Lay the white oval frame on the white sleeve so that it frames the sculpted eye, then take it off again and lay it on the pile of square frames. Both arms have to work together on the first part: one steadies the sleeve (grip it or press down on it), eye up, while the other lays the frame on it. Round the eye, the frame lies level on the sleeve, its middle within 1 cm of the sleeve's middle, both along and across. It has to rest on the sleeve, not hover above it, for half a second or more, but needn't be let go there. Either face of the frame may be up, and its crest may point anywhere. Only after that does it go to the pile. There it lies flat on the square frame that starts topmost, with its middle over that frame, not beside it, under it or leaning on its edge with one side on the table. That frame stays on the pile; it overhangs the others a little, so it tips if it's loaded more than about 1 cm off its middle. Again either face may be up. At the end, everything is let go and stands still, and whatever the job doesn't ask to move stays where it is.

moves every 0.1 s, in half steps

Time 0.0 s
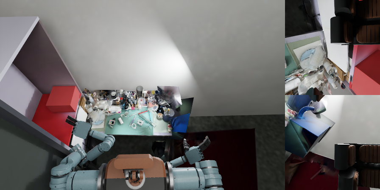C556 R597798346499560580400501497145e593796269 L386771376498585553400500496147e395784311

L509500505500504500500e501498502
R504502500 L532498519501514502500e505494507
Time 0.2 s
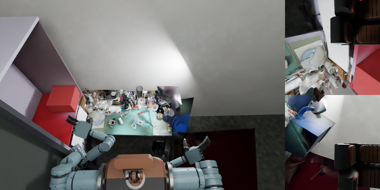C556 R597798346499560580400501497145e593796269 L388771377499585553400499499147e395784311

R504502500 L564496539500526504500e508490514
L597494551499538507500e513484521
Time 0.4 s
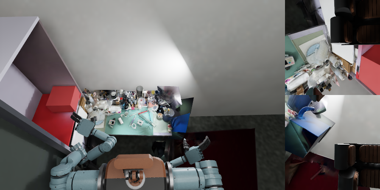C556 R597798346499560580400501497145e593796269 L397771382503585553401497511147e396783313

L627496555498550510500e514480524
L653500551496558512500e515474531
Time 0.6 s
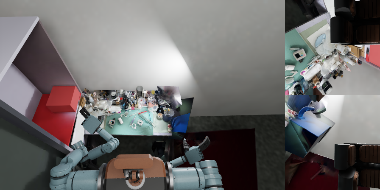C556 R597798346499560580400501497145e593796269 L412771388511586550406493532147e397780316

L676506542498564516500e516468534
L690516525496568517500e520464537
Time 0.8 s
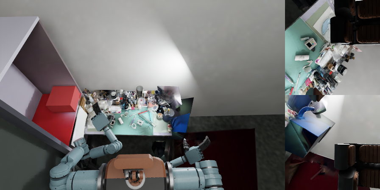C556 R597798346499560580400501497145e593796269 L433773392518587545418488556147e399777320

L692530504493568520500e521458539
L685546486492568523500e521454539
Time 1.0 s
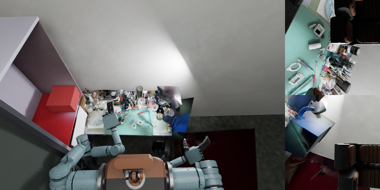C556 R597798346499560580400501497145e593796269 L454777392522590536437485576147e401772324

L665564470489566526500e521450539
L637578460487560527500e520446537
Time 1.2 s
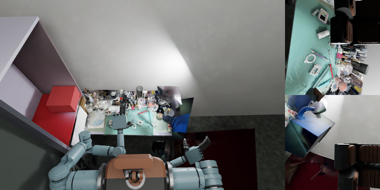C556 R597798346499560580400501497145e593796269 L472786388521594526460484590147e403766328

L604590459486552530500e521444535
L568594465487544531500e520442533
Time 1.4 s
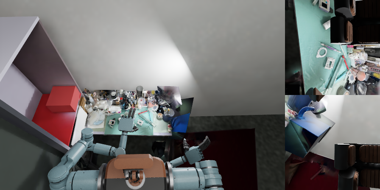C556 R597798346499560580400501497145e593796269 L482797383514598517480487597147e405760332

L535590475486536530500e519440529
L506582489486526528500e519442525
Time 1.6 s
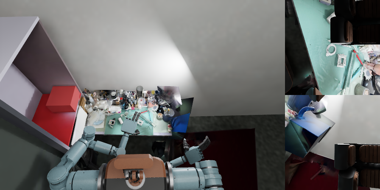C556 R597798346499560580400501497145e593796269 L485807381505599509493492599147e407754335

L484570504487518527500e517446521
L474554515490512524500e517450515
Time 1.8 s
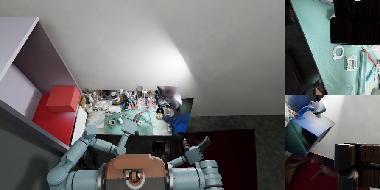C556 R597798346499560580400501497145e593796269 L482815381496600503500497600147e409748337

L467540520492506518500e515458511
L471526523497502514500e514466507
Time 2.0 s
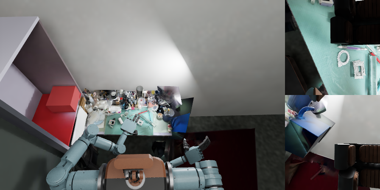C556 R597798346499560580400501497145e593796269 L479819383490599501502500600147e410744338

L476514521498502510500e510476504
L486506512498500505500e503484503
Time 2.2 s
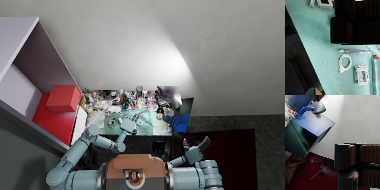C556 R597798346499560580400501497145e593796269 L476821385486599499503501600147e411742338

L496498506e504494500
hold
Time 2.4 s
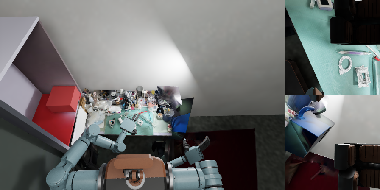C556 R597798346499560580400501497145e593796269 L476821385486599499502501600147e412741339

hold
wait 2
L500504500501500502480
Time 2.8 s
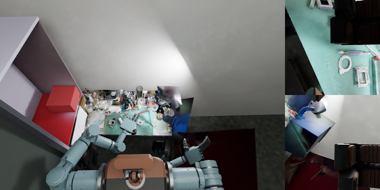C556 R597798346499560580400501497145e593796269 L476821386486599499502501600138e412741339

L501506502502502504480
L502512504500500506462
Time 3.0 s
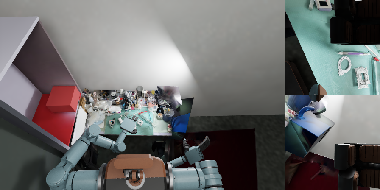C556 R597798346499560580400501497145e593796269 L476821386484599500502500600109e412742338

L502516504500500506464e484532494
L503516503500500504468e478538494
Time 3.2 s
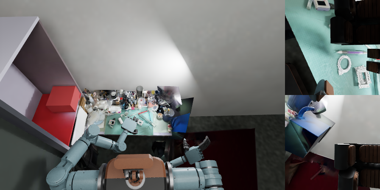C556 R597798346499560580400501497145e593796269 L477823387481598501503500600075e411745338

L499520503498498505474
L503522501499500503494
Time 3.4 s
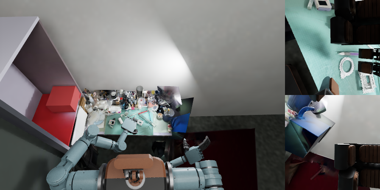C556 R597798346499560580400501497145e593796269 L476825387479598500503500600056e410747337

L503524501
L501520502e489534489
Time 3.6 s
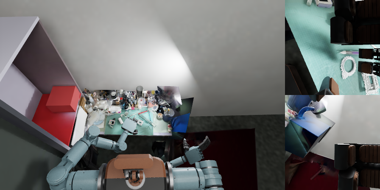C556 R597798346499560580400501497145e593796269 L477827387479598501503500600057e410750336

L501514502e485532491
L497510499
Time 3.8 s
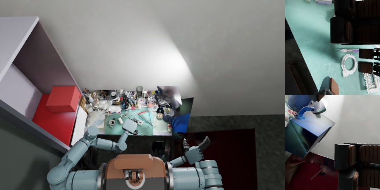C556 R597798346499560580400501497145e593796269 L478829387480598500503500600057e409752335

hold
hold
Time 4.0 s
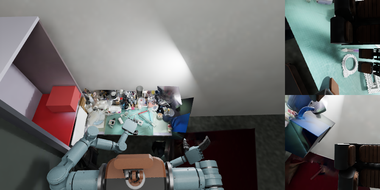C556 R597798346499560580400501497145e593796269 L478829387480598500503500600057e409753335

hold
R492500501497496499500 L497506499
R484502502497492497500 L494516496
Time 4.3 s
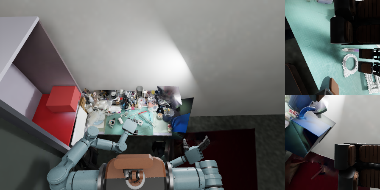C556 R596798346498561579400502496145e593796268 L477830387480598500503500600057e409753335

R474502504494488496500 L493522494
R466500506491484493500e490496470 L493524494
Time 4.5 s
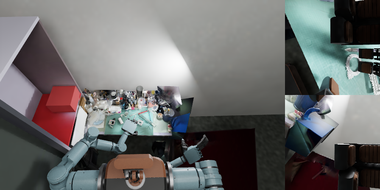C556 R593798347495563577401505490145e593795267 L476832386480598500503500600057e409755334

R462500507491482493500e490496465 L496518495
R463504505489482494500 L498512496e492520490
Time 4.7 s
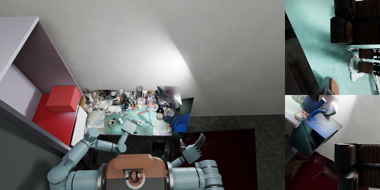C556 R589799348492567574402507483144e592795264 L476834386480598501503500600057e409757333

R463502505491482495500 L501506487e490518491
R464502506491482495500 L498504479
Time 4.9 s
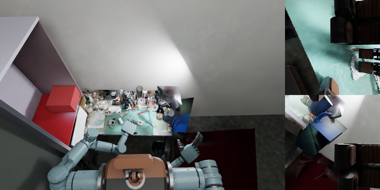C556 R584799348488570571403508476144e593795263 L476834385479598501503500600057e408758333

R464500506491482493500 L501500471
R464500506491482493500 L501500465
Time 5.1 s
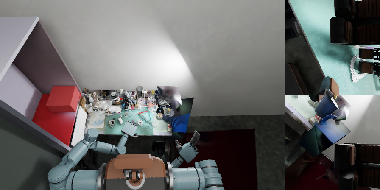C556 R580799349485573567405509469144e594795262 L476834381479598501503500600057e407759332

R462500507491482493500 L502502464500500494500
R462500507491482493500 L502504464500500489500
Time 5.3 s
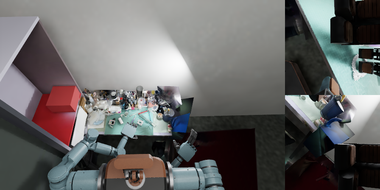C556 R576799350482576563408511462144e595794262 L476834378483598501502500600057e407760332

R466500506491482495500 L500504463501500491500
R469500504492484497500 L499504461499500492500
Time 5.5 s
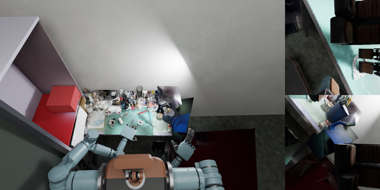C556 R572799351480578559411511455144e596794262 L476834374486599501502499600057e406762331

R482500503495490498500 L500504468499500492500
R492500501 L500502474
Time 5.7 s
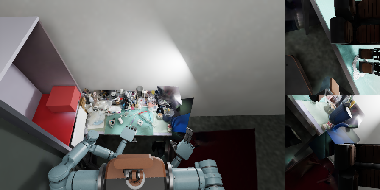C556 R571799351479579557413511453144e597794262 L476835371489599501502499600057e406763330

L499502483
L500502489
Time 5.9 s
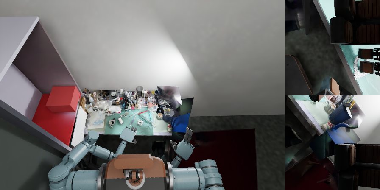C556 R571799351479579557413511452144e597794262 L476835369489599501502499600058e405764330

L500502494
L501500497
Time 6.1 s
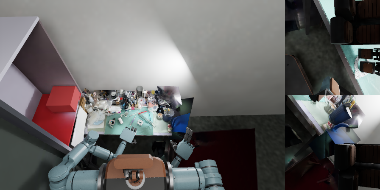C556 R571799351479579557413511452144e597794262 L476835369489599501502499600058e405764330

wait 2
R492500501497496497500 L502502495
R484500504496492495500 L501502493
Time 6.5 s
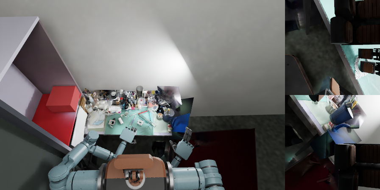C556 R569799351479580555414511450144e597794262 L476835369489599501502499600058e405764330

R472500505494486496500 L502502488
R462502507491482493500 L500502485
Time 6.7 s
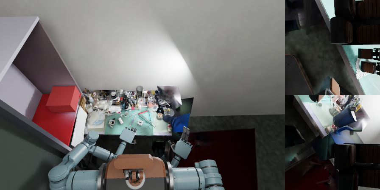C556 R565799352477583552417512445144e598794262 L475835368489599502501499600059e405765329

R460500508491480493500 L500502485
R462500507489480494500 L502502484
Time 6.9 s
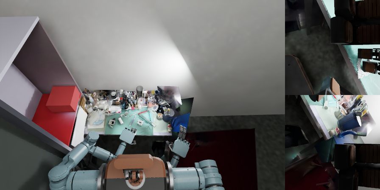C556 R561800353476585546422512438144e599794262 L475835367488599502501498600059e405765329

R462500507489482494500 L503502486
R460500508491482495500 L502502490
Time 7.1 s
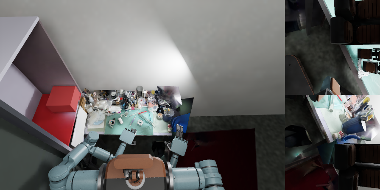C556 R557800354475588541427511432144e600794263 L475835366488599502501498600059e405765329

R460500508491480495500 L501502497
R460500508491480493500 L501500502
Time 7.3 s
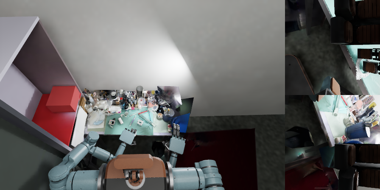C556 R552800355474590535433510426144e601794264 L475835366488599502501498600059e405765329

R462500507491480493500 L503496501
R462500507489480494500 L502492504
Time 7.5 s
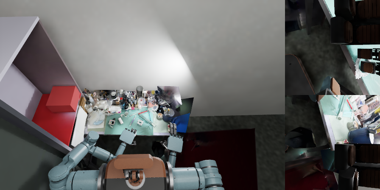C556 R548800355475592529439509421144e601794265 L475834366488599501502499600056e405765329

R468498507491486495500 L500486506501504497500
R476498506495490498500 L499484509503508497500
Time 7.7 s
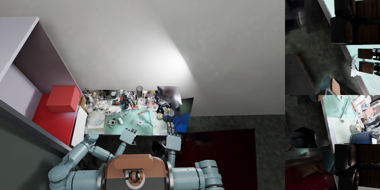C556 R545800356475594525444508418144e602794266 L476833366490600501504500600055e404764330

R488500503497494499500 L498488520511518495500
L499494529516526491500
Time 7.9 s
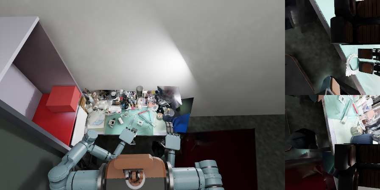C556 R544800356475594524445507417144e602794266 L477832368494600506513495599055e402762331

L493500531518526492500
L494500533520528492500
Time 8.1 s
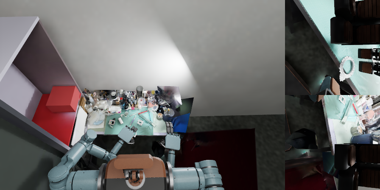C556 R544800356475594524445507417144e602794266 L477831372500599514523486596056e399762332

L496504526515522494500
L493510520512514497500
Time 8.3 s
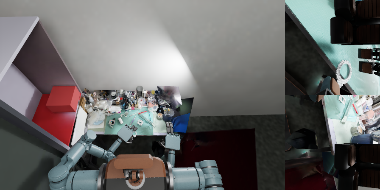C556 R544800356475594524445507417144e602794266 L476831375503598519530481594056e397763332

L498510510506508500500
L498510501
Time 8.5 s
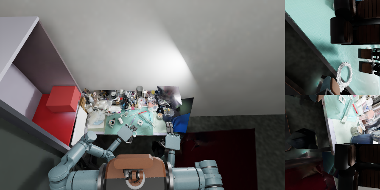C556 R544800356475594524445507417144e602794266 L476833375503598521532479593056e397764331

L500504500
hold
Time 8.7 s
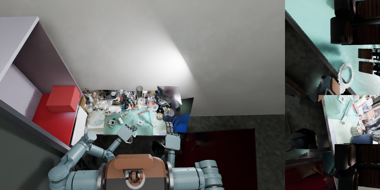C556 R544800356475594524445507417144e602794266 L475833375503598521532479593056e397764331

hold
hold
L503504501500506500500
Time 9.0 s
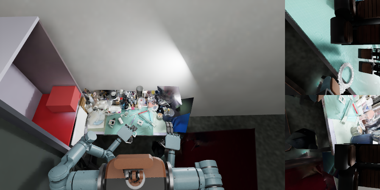C556 R544800356475594524445507417144e602794266 L476833375503598521533479592056e397764331

L503508503500514500500
L504512505500518500500
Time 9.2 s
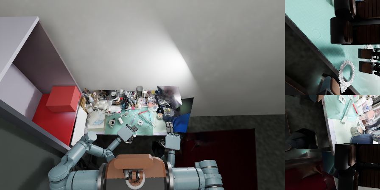C556 R544800356475594524445507417144e602794266 L476834375505598520538480590056e397764331

L505514507500518500500
L502512504501510502500
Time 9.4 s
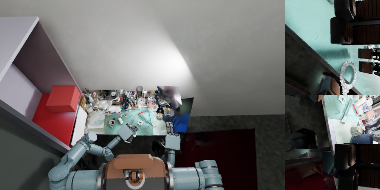C556 R544800356475594524445507417144e602794266 L476836376506598519543480588056e397764331

L498510501
L500506500
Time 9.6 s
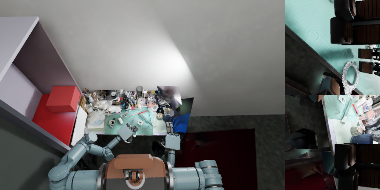C556 R544800356475594524445507417144e602794266 L476837376506598520544480588056e397764331

L503504501
L504504505500500500491
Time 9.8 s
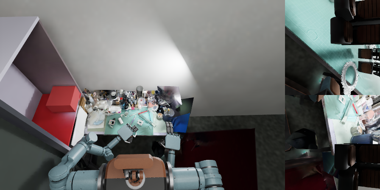C556 R544800356475594524445507417144e602794266 L477837377506598520544479587053e398765331

L507504506500500500491
L506504504500500500493
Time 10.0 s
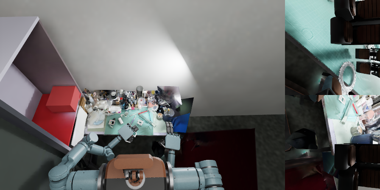C556 R544800356475594524445507417144e602794266 L478836378506598521544479587045e399765330

L506504504
L506504504500500500495
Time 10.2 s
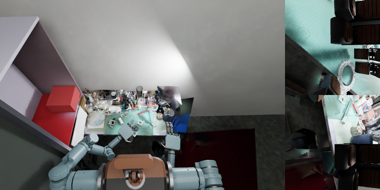C556 R544800356475594524445507417144e602794266 L479837378507598521544478587042e399766330

L503502503
hold
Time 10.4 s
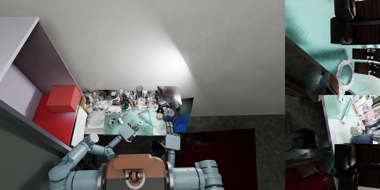C556 R544800356475594524445507417144e602794266 L479837379507598521544478587039e400766330

L500502500
L500500500
L502498499
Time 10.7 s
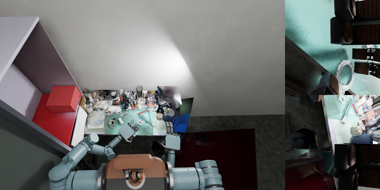C556 R544800356475594524445507417144e602794266 L479836379507598521544478587039e400766330

L503494501
L501494502
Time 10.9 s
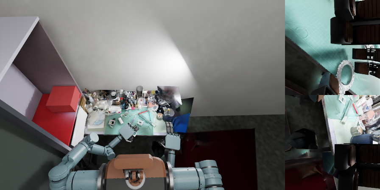C556 R544800356475594524445507417144e602794266 L479836378506598520544479587039e399765331

L498488505
L499484507
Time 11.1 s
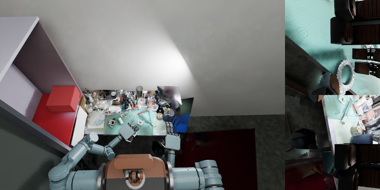C556 R544800356475594524445507417144e602794266 L479835379506598520544479587039e399764331

L495474515
L493466520
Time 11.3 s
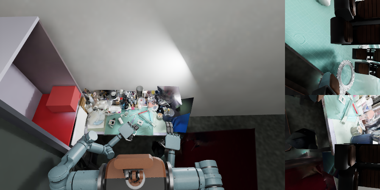C556 R544800356475594524445507417144e602794266 L479832380506598520544480587039e398761333

L494472518
L496480512
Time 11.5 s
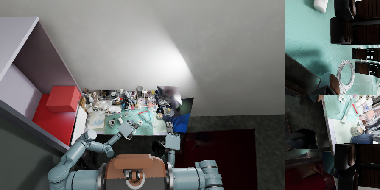C556 R544800356475594524445507417144e602794266 L478830382506598520544479587039e397759334

L499490507
L499498503
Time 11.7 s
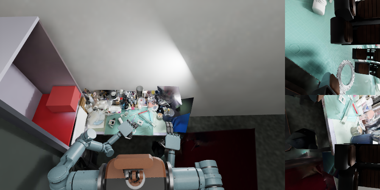C556 R544800356475594524445507417144e602794266 L478829382506598520544479587039e397758335

hold
hold
R492500501497496499500 L495496504
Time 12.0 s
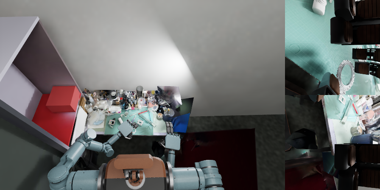C556 R543800356475594524446507416144e602794266 L478829383506598520544479587039e397758335

R482500503495492498500 L492492508
R468498507490484496500 L483486516
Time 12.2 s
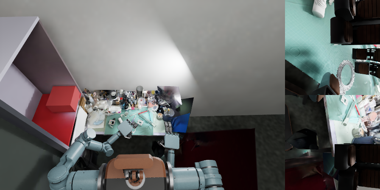C556 R541800357476595520450505414144e601794267 L476828384506598520544479587039e396757335

R454498510486478493500 L476482521499498498500
R443496513484472492500 L470478528
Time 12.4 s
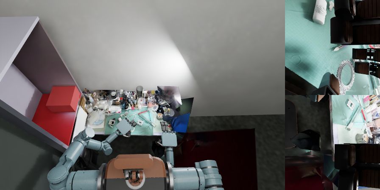C556 R535801358479597511459502409144e600795270 L474826386507598519543480588039e394755336

R433496515479466491500 L466474532499498498500
R429494517479466491500 L464472532
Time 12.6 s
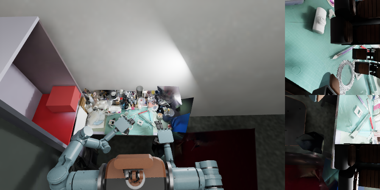C556 R528801359483599500471495404144e597795274 L470823390508598519542480588039e391752337

R427492517480466493500 L462476533501498497500
R426494515477466492500 L460482534501496497500
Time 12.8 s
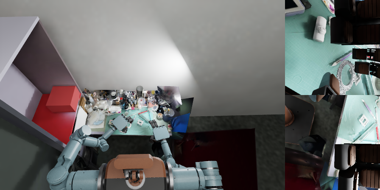C556 R520801361489599489484487402144e593796280 L466821393509598518542480589039e389750338

R426492515479466491500 L458486535
R425492518480466493500 L459490537499498498500
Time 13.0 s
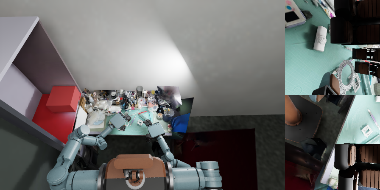C556 R512801362494598480497479402144e588795290 L461819397509598518540479589039e387749338

R428496519481468491500 L457494537499496498500e474504496
R430506520486476493500 L458496535e475506493
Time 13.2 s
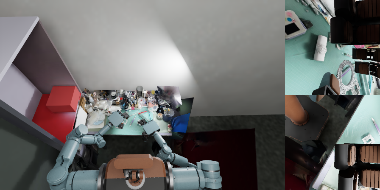C556 R504801364501596472507472404144e584792299 L457818401510598519540479589039e384749338

R432516524490482496500 L457496537499496498500
R436530524492488497500 L458498535
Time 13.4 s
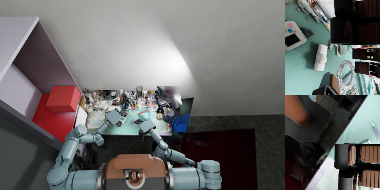C556 R497804367504595469512469406144e580790305 L453817405511598518538479590039e383749338

R440540527497494499500 L461498531499498498500
R442550526 L471500525
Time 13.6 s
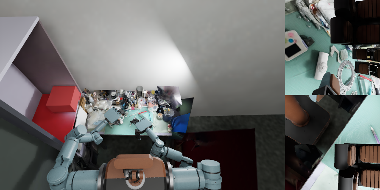C556 R490809370505595468514468406144e577788307 L449817408511598518537479590039e382749337

R442554526 L479500517
R441554525 L489500509502498499500
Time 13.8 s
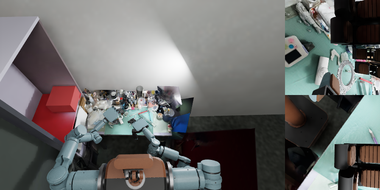C556 R484815373504595468514468406144e572786307 L447817410511598518537479590039e382750337

R444552526 L495500504
R451546523
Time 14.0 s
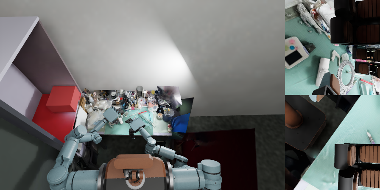C556 R478821376504595468514468406144e567784308 L447818410511598518537479591039e382750337

R458538520
R471526514e476478521
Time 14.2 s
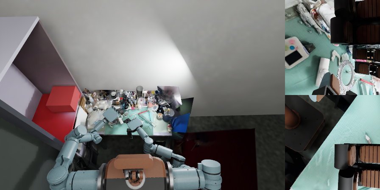C556 R473824377504595468514468406144e563782309 L447818410511598518537479591039e382750337

R483518507e487482521
R494508507
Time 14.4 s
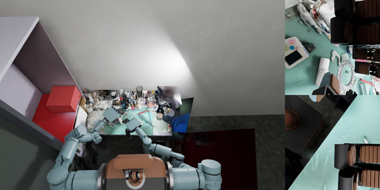C556 R471825378505595468514468406144e562780311 L446818410511598518537479591039e382750337

hold
hold
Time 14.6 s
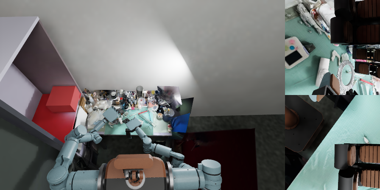C556 R472826378505595468514468406144e562780311 L446818410511598518537479591039e382750337

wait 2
R500502500 L498506501
R498504501 L496514500
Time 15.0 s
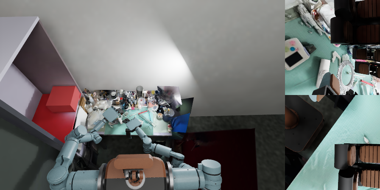C556 R472826378505595468514468406144e562780311 L445818410511598519536479591039e382752337

R494508502 L495524498
R493512503 L492532497499502498500
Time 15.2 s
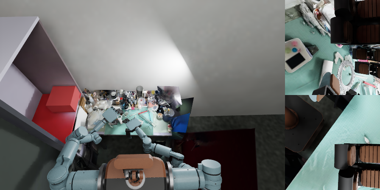C556 R471827379505595468514468406144e561780312 L445821410512598518536479591039e383754335

R495512504 L492534497
R497512503e500490515 L493534499
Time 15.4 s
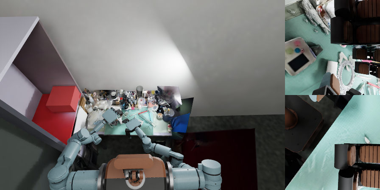C556 R470828379504595468514468406144e560779312 L444825410512598518537479591039e384759334

R498510501e502490516 L497528497
R501506502 L498522496
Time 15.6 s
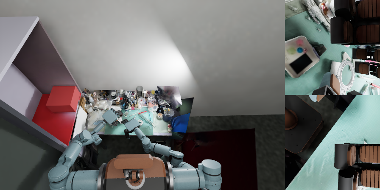C556 R469828378505595468515468406144e560778313 L443827410512598518537479591039e386762332

R501506502 L499516498
R500504500 L502512499
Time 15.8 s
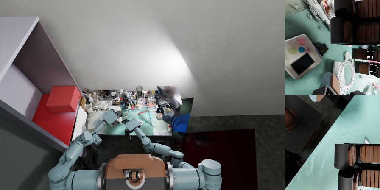C556 R469829379505595468515468406144e560778313 L443829410512598518537478591039e387764331

L502506499
hold
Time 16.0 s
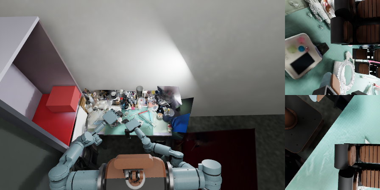C556 R469829379505595469515468406144e560778313 L443829410512598518537478591039e388765331

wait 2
R503500501
R507500501
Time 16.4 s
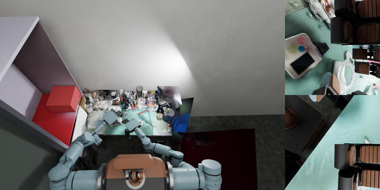C556 R470829379505595469515468406144e560778313 L443829410512598518537478591039e388765331

R506504500
R504506500
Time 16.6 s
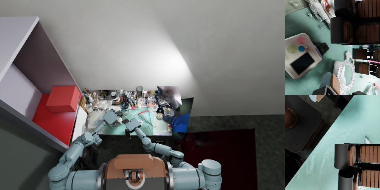C556 R470829379505595469515469406144e561778314 L443829410512598518537478591039e388765331

R504506500
R503504501
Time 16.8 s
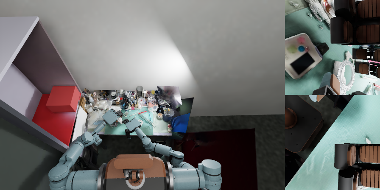C556 R470830379505595469515468406144e561778314 L443829410512598518537478591039e388765331

Re502494510
Re502494510
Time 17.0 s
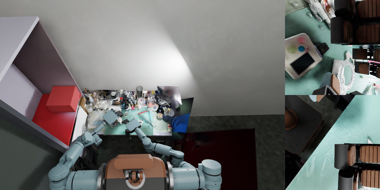C556 R470830378504595468515468407145e562778314 L443829410512598518537478591039e388765331

hold
hold
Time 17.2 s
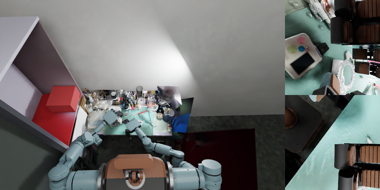C556 R470830379505595469515468406145e562778314 L443829410512598518537478591039e388765331

hold
hold
L501502497
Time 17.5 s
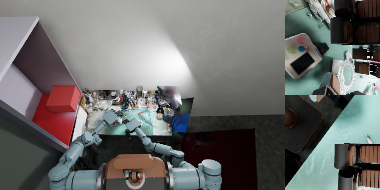C556 R470830379505595469515468406145e562778314 L443829410512598518537478591039e388765331

L502502495
L502502490
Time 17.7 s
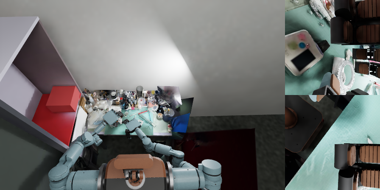C556 R470830379505595469515468406145e562778314 L444830408512598518537479590039e388765331

L504504490
L504506494
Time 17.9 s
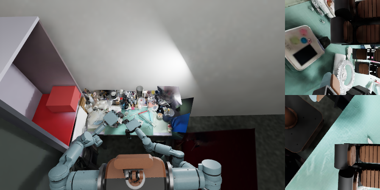C556 R470830379505595469515468406145e562778314 L445830407512598518537479590039e388765331

L503510497
L499510498
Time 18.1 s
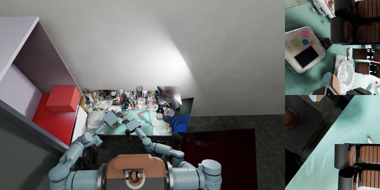C556 R470830379505595469515468406145e562778314 L444831408512598518537479591039e388766330

L499510498
L500506500
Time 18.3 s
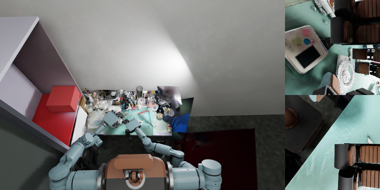C556 R470830379505595469515468406145e562778314 L444832408512598518537478591039e389767329

L502504499
hold
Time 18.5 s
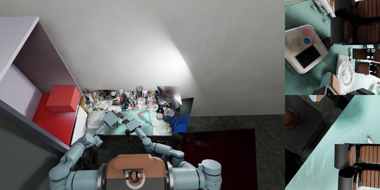C556 R470830379505595469515468406145e562778314 L444832408512598518537478591039e389767329

hold
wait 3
L500502500
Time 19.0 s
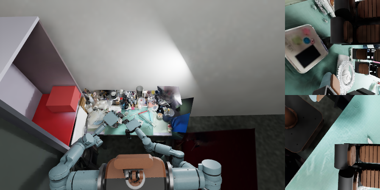C556 R470830379505595469515468406145e562778314 L444832407512598518537478591039e389768329

L501502502
L501504502
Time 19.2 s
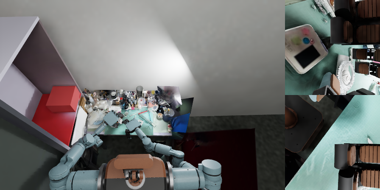C556 R470830379505595469515468406145e562778314 L444833408512597519537478590039e390768328

hold
L502502499
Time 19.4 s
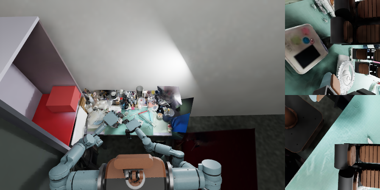C556 R470830379505595469515468406145e562778314 L444833408512597519537478590039e390769328

hold
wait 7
L500502500
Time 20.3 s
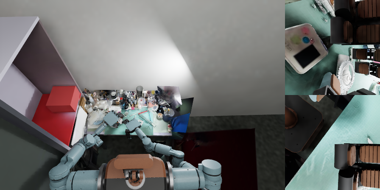C556 R470830379505595469515468406145e562778314 L445833408513597518537478590038e390769328

hold
hold
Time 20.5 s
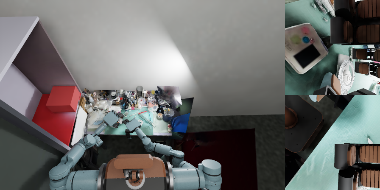C556 R470830379505595469515468406145e562778314 L445833408512597519537478590038e391769328

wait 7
L501498502
L501496502
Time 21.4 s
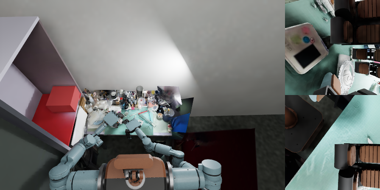C556 R470830379505595469515468406145e562778314 L445833408512598518537478590038e391769328

L500494500
L500490500
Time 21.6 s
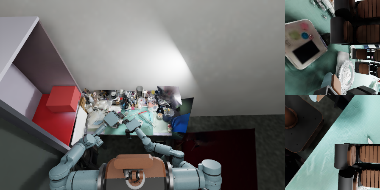C556 R470830379505595469515468406145e562778314 L446833407512598518537479590038e390768329

L499486503
L499480503
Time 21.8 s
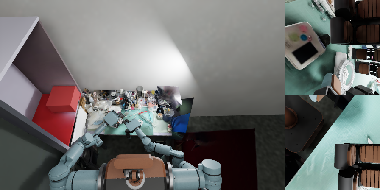C556 R470830379505595469515468406145e562778315 L446831407512598518537479590038e388766330

Re503494512 L497476503
R501494497e508494514 L498468505
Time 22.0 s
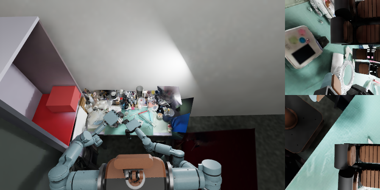C556 R470830378504595468515468407144e562778316 L445828407512598518537479590038e386762332

R504488500 L498462505
R514474492 L502462504
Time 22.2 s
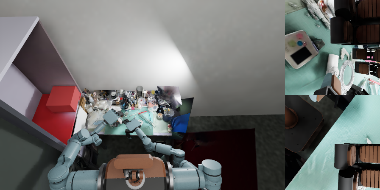C556 R471828378505595469515469406144e564778316 L445824408512598518537479590038e384758334

R524464486 L508466503
R544450475 L520472500
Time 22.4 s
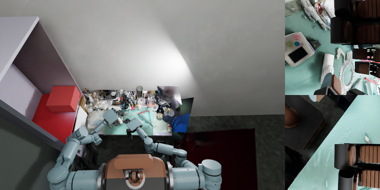C556 R475823377505595470515469406144e569779317 L447821408512598518537479590038e383754336

R560438468 L530478498498498501500
R567434463 L547488498496496502500
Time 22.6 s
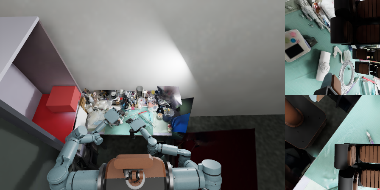C556 R482815373505595470515469406144e576781317 L450820408511598518536480591038e383752337

R571432462 L564492497496494502500
R571436462498502501500 L574496495496494502500
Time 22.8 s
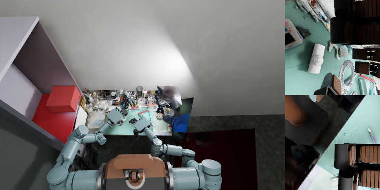C556 R491808370505595469514469406144e583783317 L457819408509598517534481592038e387751337

R571440462501504502500 L578498496494494502500
R572456466505512507500 L580498495494492502500
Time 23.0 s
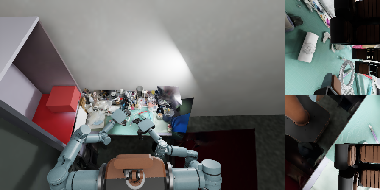C556 R499801367502596471511471405144e589784316 L465820407507599515531483594038e392751338

R574474469510522509500 L580498495496492500500
R573492472515530509500 L580500495496492502500
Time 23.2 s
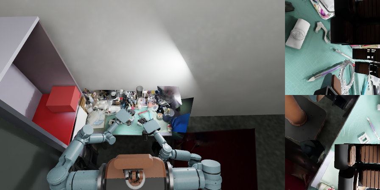C556 R508798365496597477502477403144e593788309 L474819407505599515528484595038e398751337

R574506474518534512500 L580500495494492502500
R575510471520534511500 L580498495494492500500
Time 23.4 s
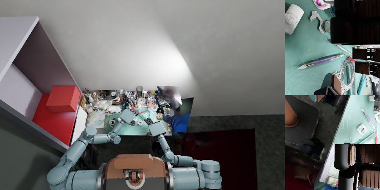C556 R517797363488598487488485402144e598791300 L482819407504599513525487596038e405752336

R575510473520536511500 L578498496494492502500
R574510474518536512500 L560504494496494502500
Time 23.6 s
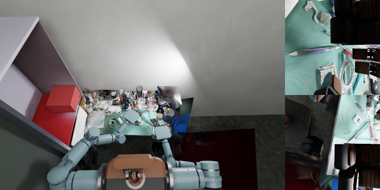C556 R526797361481598498474493404144e601793292 L490819407502599511523489597038e412753334

R574510474517536510500 L545508494e538524476
R568508476517534510500 L524514496e520524481
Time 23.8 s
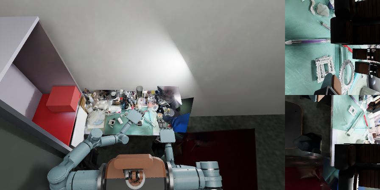C556 R535798359477597508460498408144e604794285 L494820406503599511522489597038e416756332

R562508478518530512500 L506516500
R545508483512522508500 L502510499
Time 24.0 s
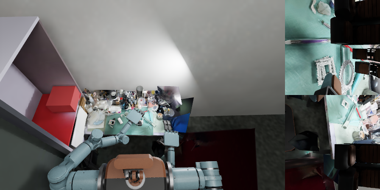C556 R542798358475595518449502414144e605794281 L494822406503599511521489597038e417757331

R528508488506514504500 L500506500
R508502492503504503500
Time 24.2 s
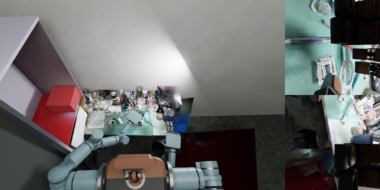C556 R544798357475594521445504416144e605794280 L494822406503599511522489597038e417758330

R496504495
R494502496
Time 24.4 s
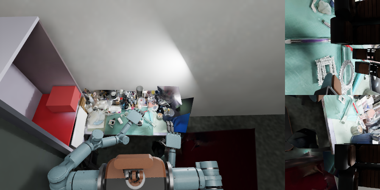C556 R545798357475594521445504417144e605794280 L494823406503599511522489597038e417758330

R494502496
R492502497
R492502497
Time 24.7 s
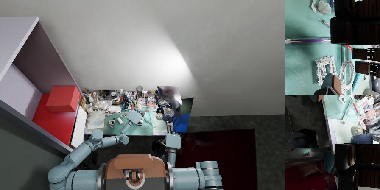C556 R544799357475595521445504416144e605794280 L494823406503599511522489597038e417758330

R497502497
hold
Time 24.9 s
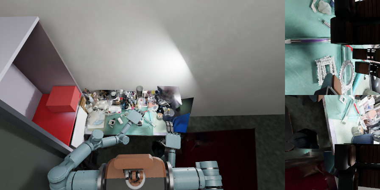C556 R544799357475595521446504416144e605794280 L494823406503599511522489597038e417758330

hold
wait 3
L498504494
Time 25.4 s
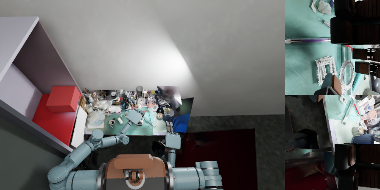C556 R544799356475595520446504416144e606794280 L494823406503599511522489597038e417758330

L494508492
L491516489502498499500
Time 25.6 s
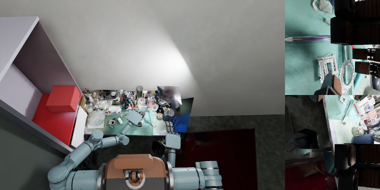C556 R544799356475595520446504416144e606794280 L494824405503599511522489597038e417759330

L488522486
L492530486502500499500
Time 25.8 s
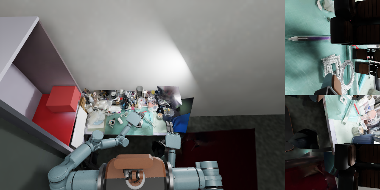C556 R544799356475595520446504416144e606794280 L492826404503599512521488597038e417761328

L495532493
L497530497
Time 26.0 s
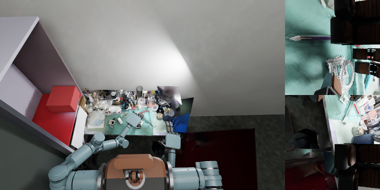C556 R544799356475595520446504416144e606794280 L492830403503599513521487597038e419764326

L499526498
L501518497
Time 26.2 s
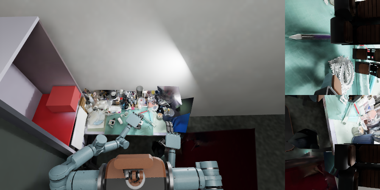C556 R544799356475595520446504416144e606794280 L492832403503599513521487597038e421766323

L501510497
hold
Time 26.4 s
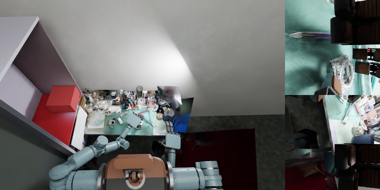C556 R544799356475595520446504416144e606794280 L492833403503599513521487597038e423767322

hold
hold
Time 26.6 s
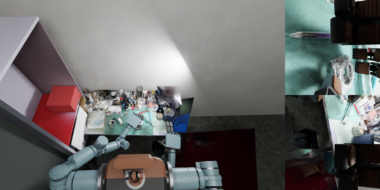C556 R544799356475595520446504416144e606794280 L492833403503599513521487597038e423767322

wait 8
L498500501500500500509
L500500500499500498509
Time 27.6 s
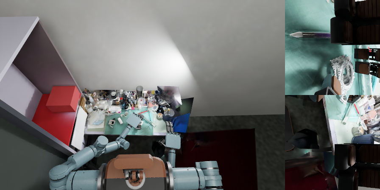C556 R544799356475595520446504416144e606794280 L492833403503599512521487597043e423767322

L501498502500500500508
L498498501501500502506
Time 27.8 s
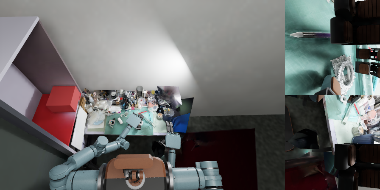C556 R544799356475595520446504416144e606794280 L492833402503599512521487597047e422767322

L500492500499500498507
L500488500499500498506
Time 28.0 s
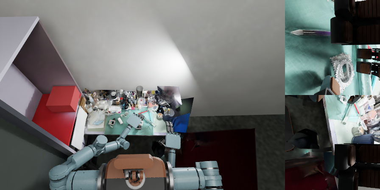C556 R544799356475595520446504416144e606794280 L493832402503599512521488597051e421766323

L500476500500500500506
L498468501
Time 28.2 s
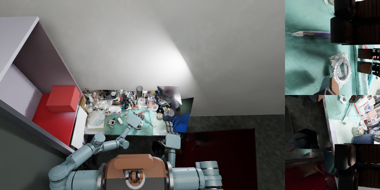C556 R544799356475595520446504416144e606794280 L493830402503599512521488597054e417763327

L495458493499500498509
L492454486499500498508e441478531
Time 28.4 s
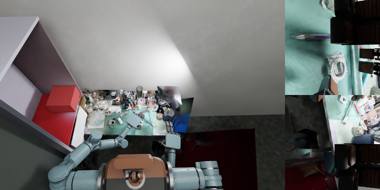C556 R544799356475595520446504416144e606794280 L492825400503599512521488597060e412760330

L486456467499502498511e433482526
L474460454499500498509
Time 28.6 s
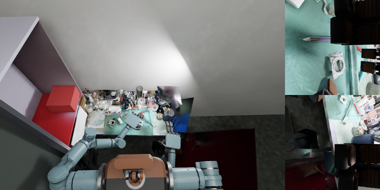C556 R544799356475595520446504416144e606794280 L490820396503599512522487597067e405758333

L473466446499500498510
L472466442499500498508
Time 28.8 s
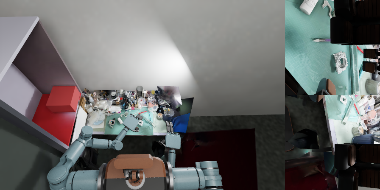C556 R544799356475595520446504416144e606794280 L487816390504599512521487597073e400756335

L477474455500500500507
L485482469
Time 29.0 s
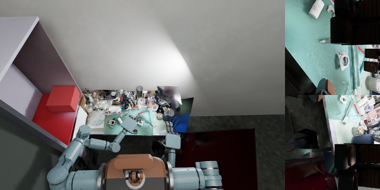C556 R544799356475595520446504416144e606794280 L485814386503599512521487597077e396755336

L494492485e481504497
Le490508496
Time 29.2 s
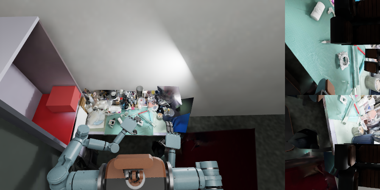C556 R544799356475595520446504416144e606794280 L484813385503599513521487597078e395755336

hold
hold
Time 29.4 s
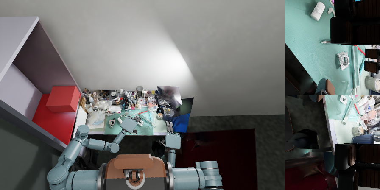C556 R544799356475595520446504416144e606794280 L484813385503599513521487597078e395755336

hold
hold
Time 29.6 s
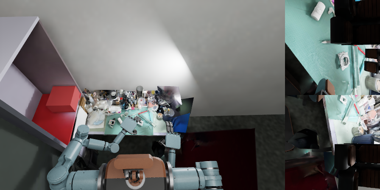C556 R544799356475595520446504416144e606794280 L484813385503599513521487597078e395755336

hold
hold
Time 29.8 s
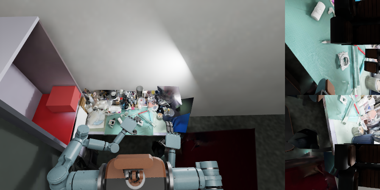C556 R544799356475595520446504416144e606794280 L484813385503599513521487597078e395755336

hold
hold
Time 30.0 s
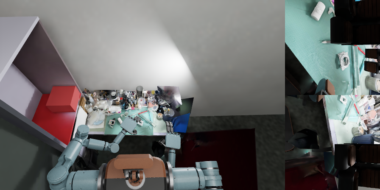C556 R544799356475595520446504416144e606794280 L484813385503599513521487597078e395755336

hold
hold
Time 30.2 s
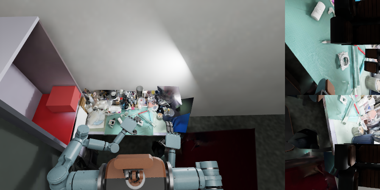C556 R544799356475595520446504416144e606794280 L484813385503599513521487597078e395755336

hold
hold
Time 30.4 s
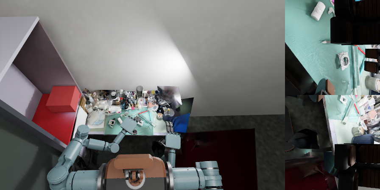C556 R544799356475595520446504416144e606794280 L484813385503599513521487597078e395755336

done
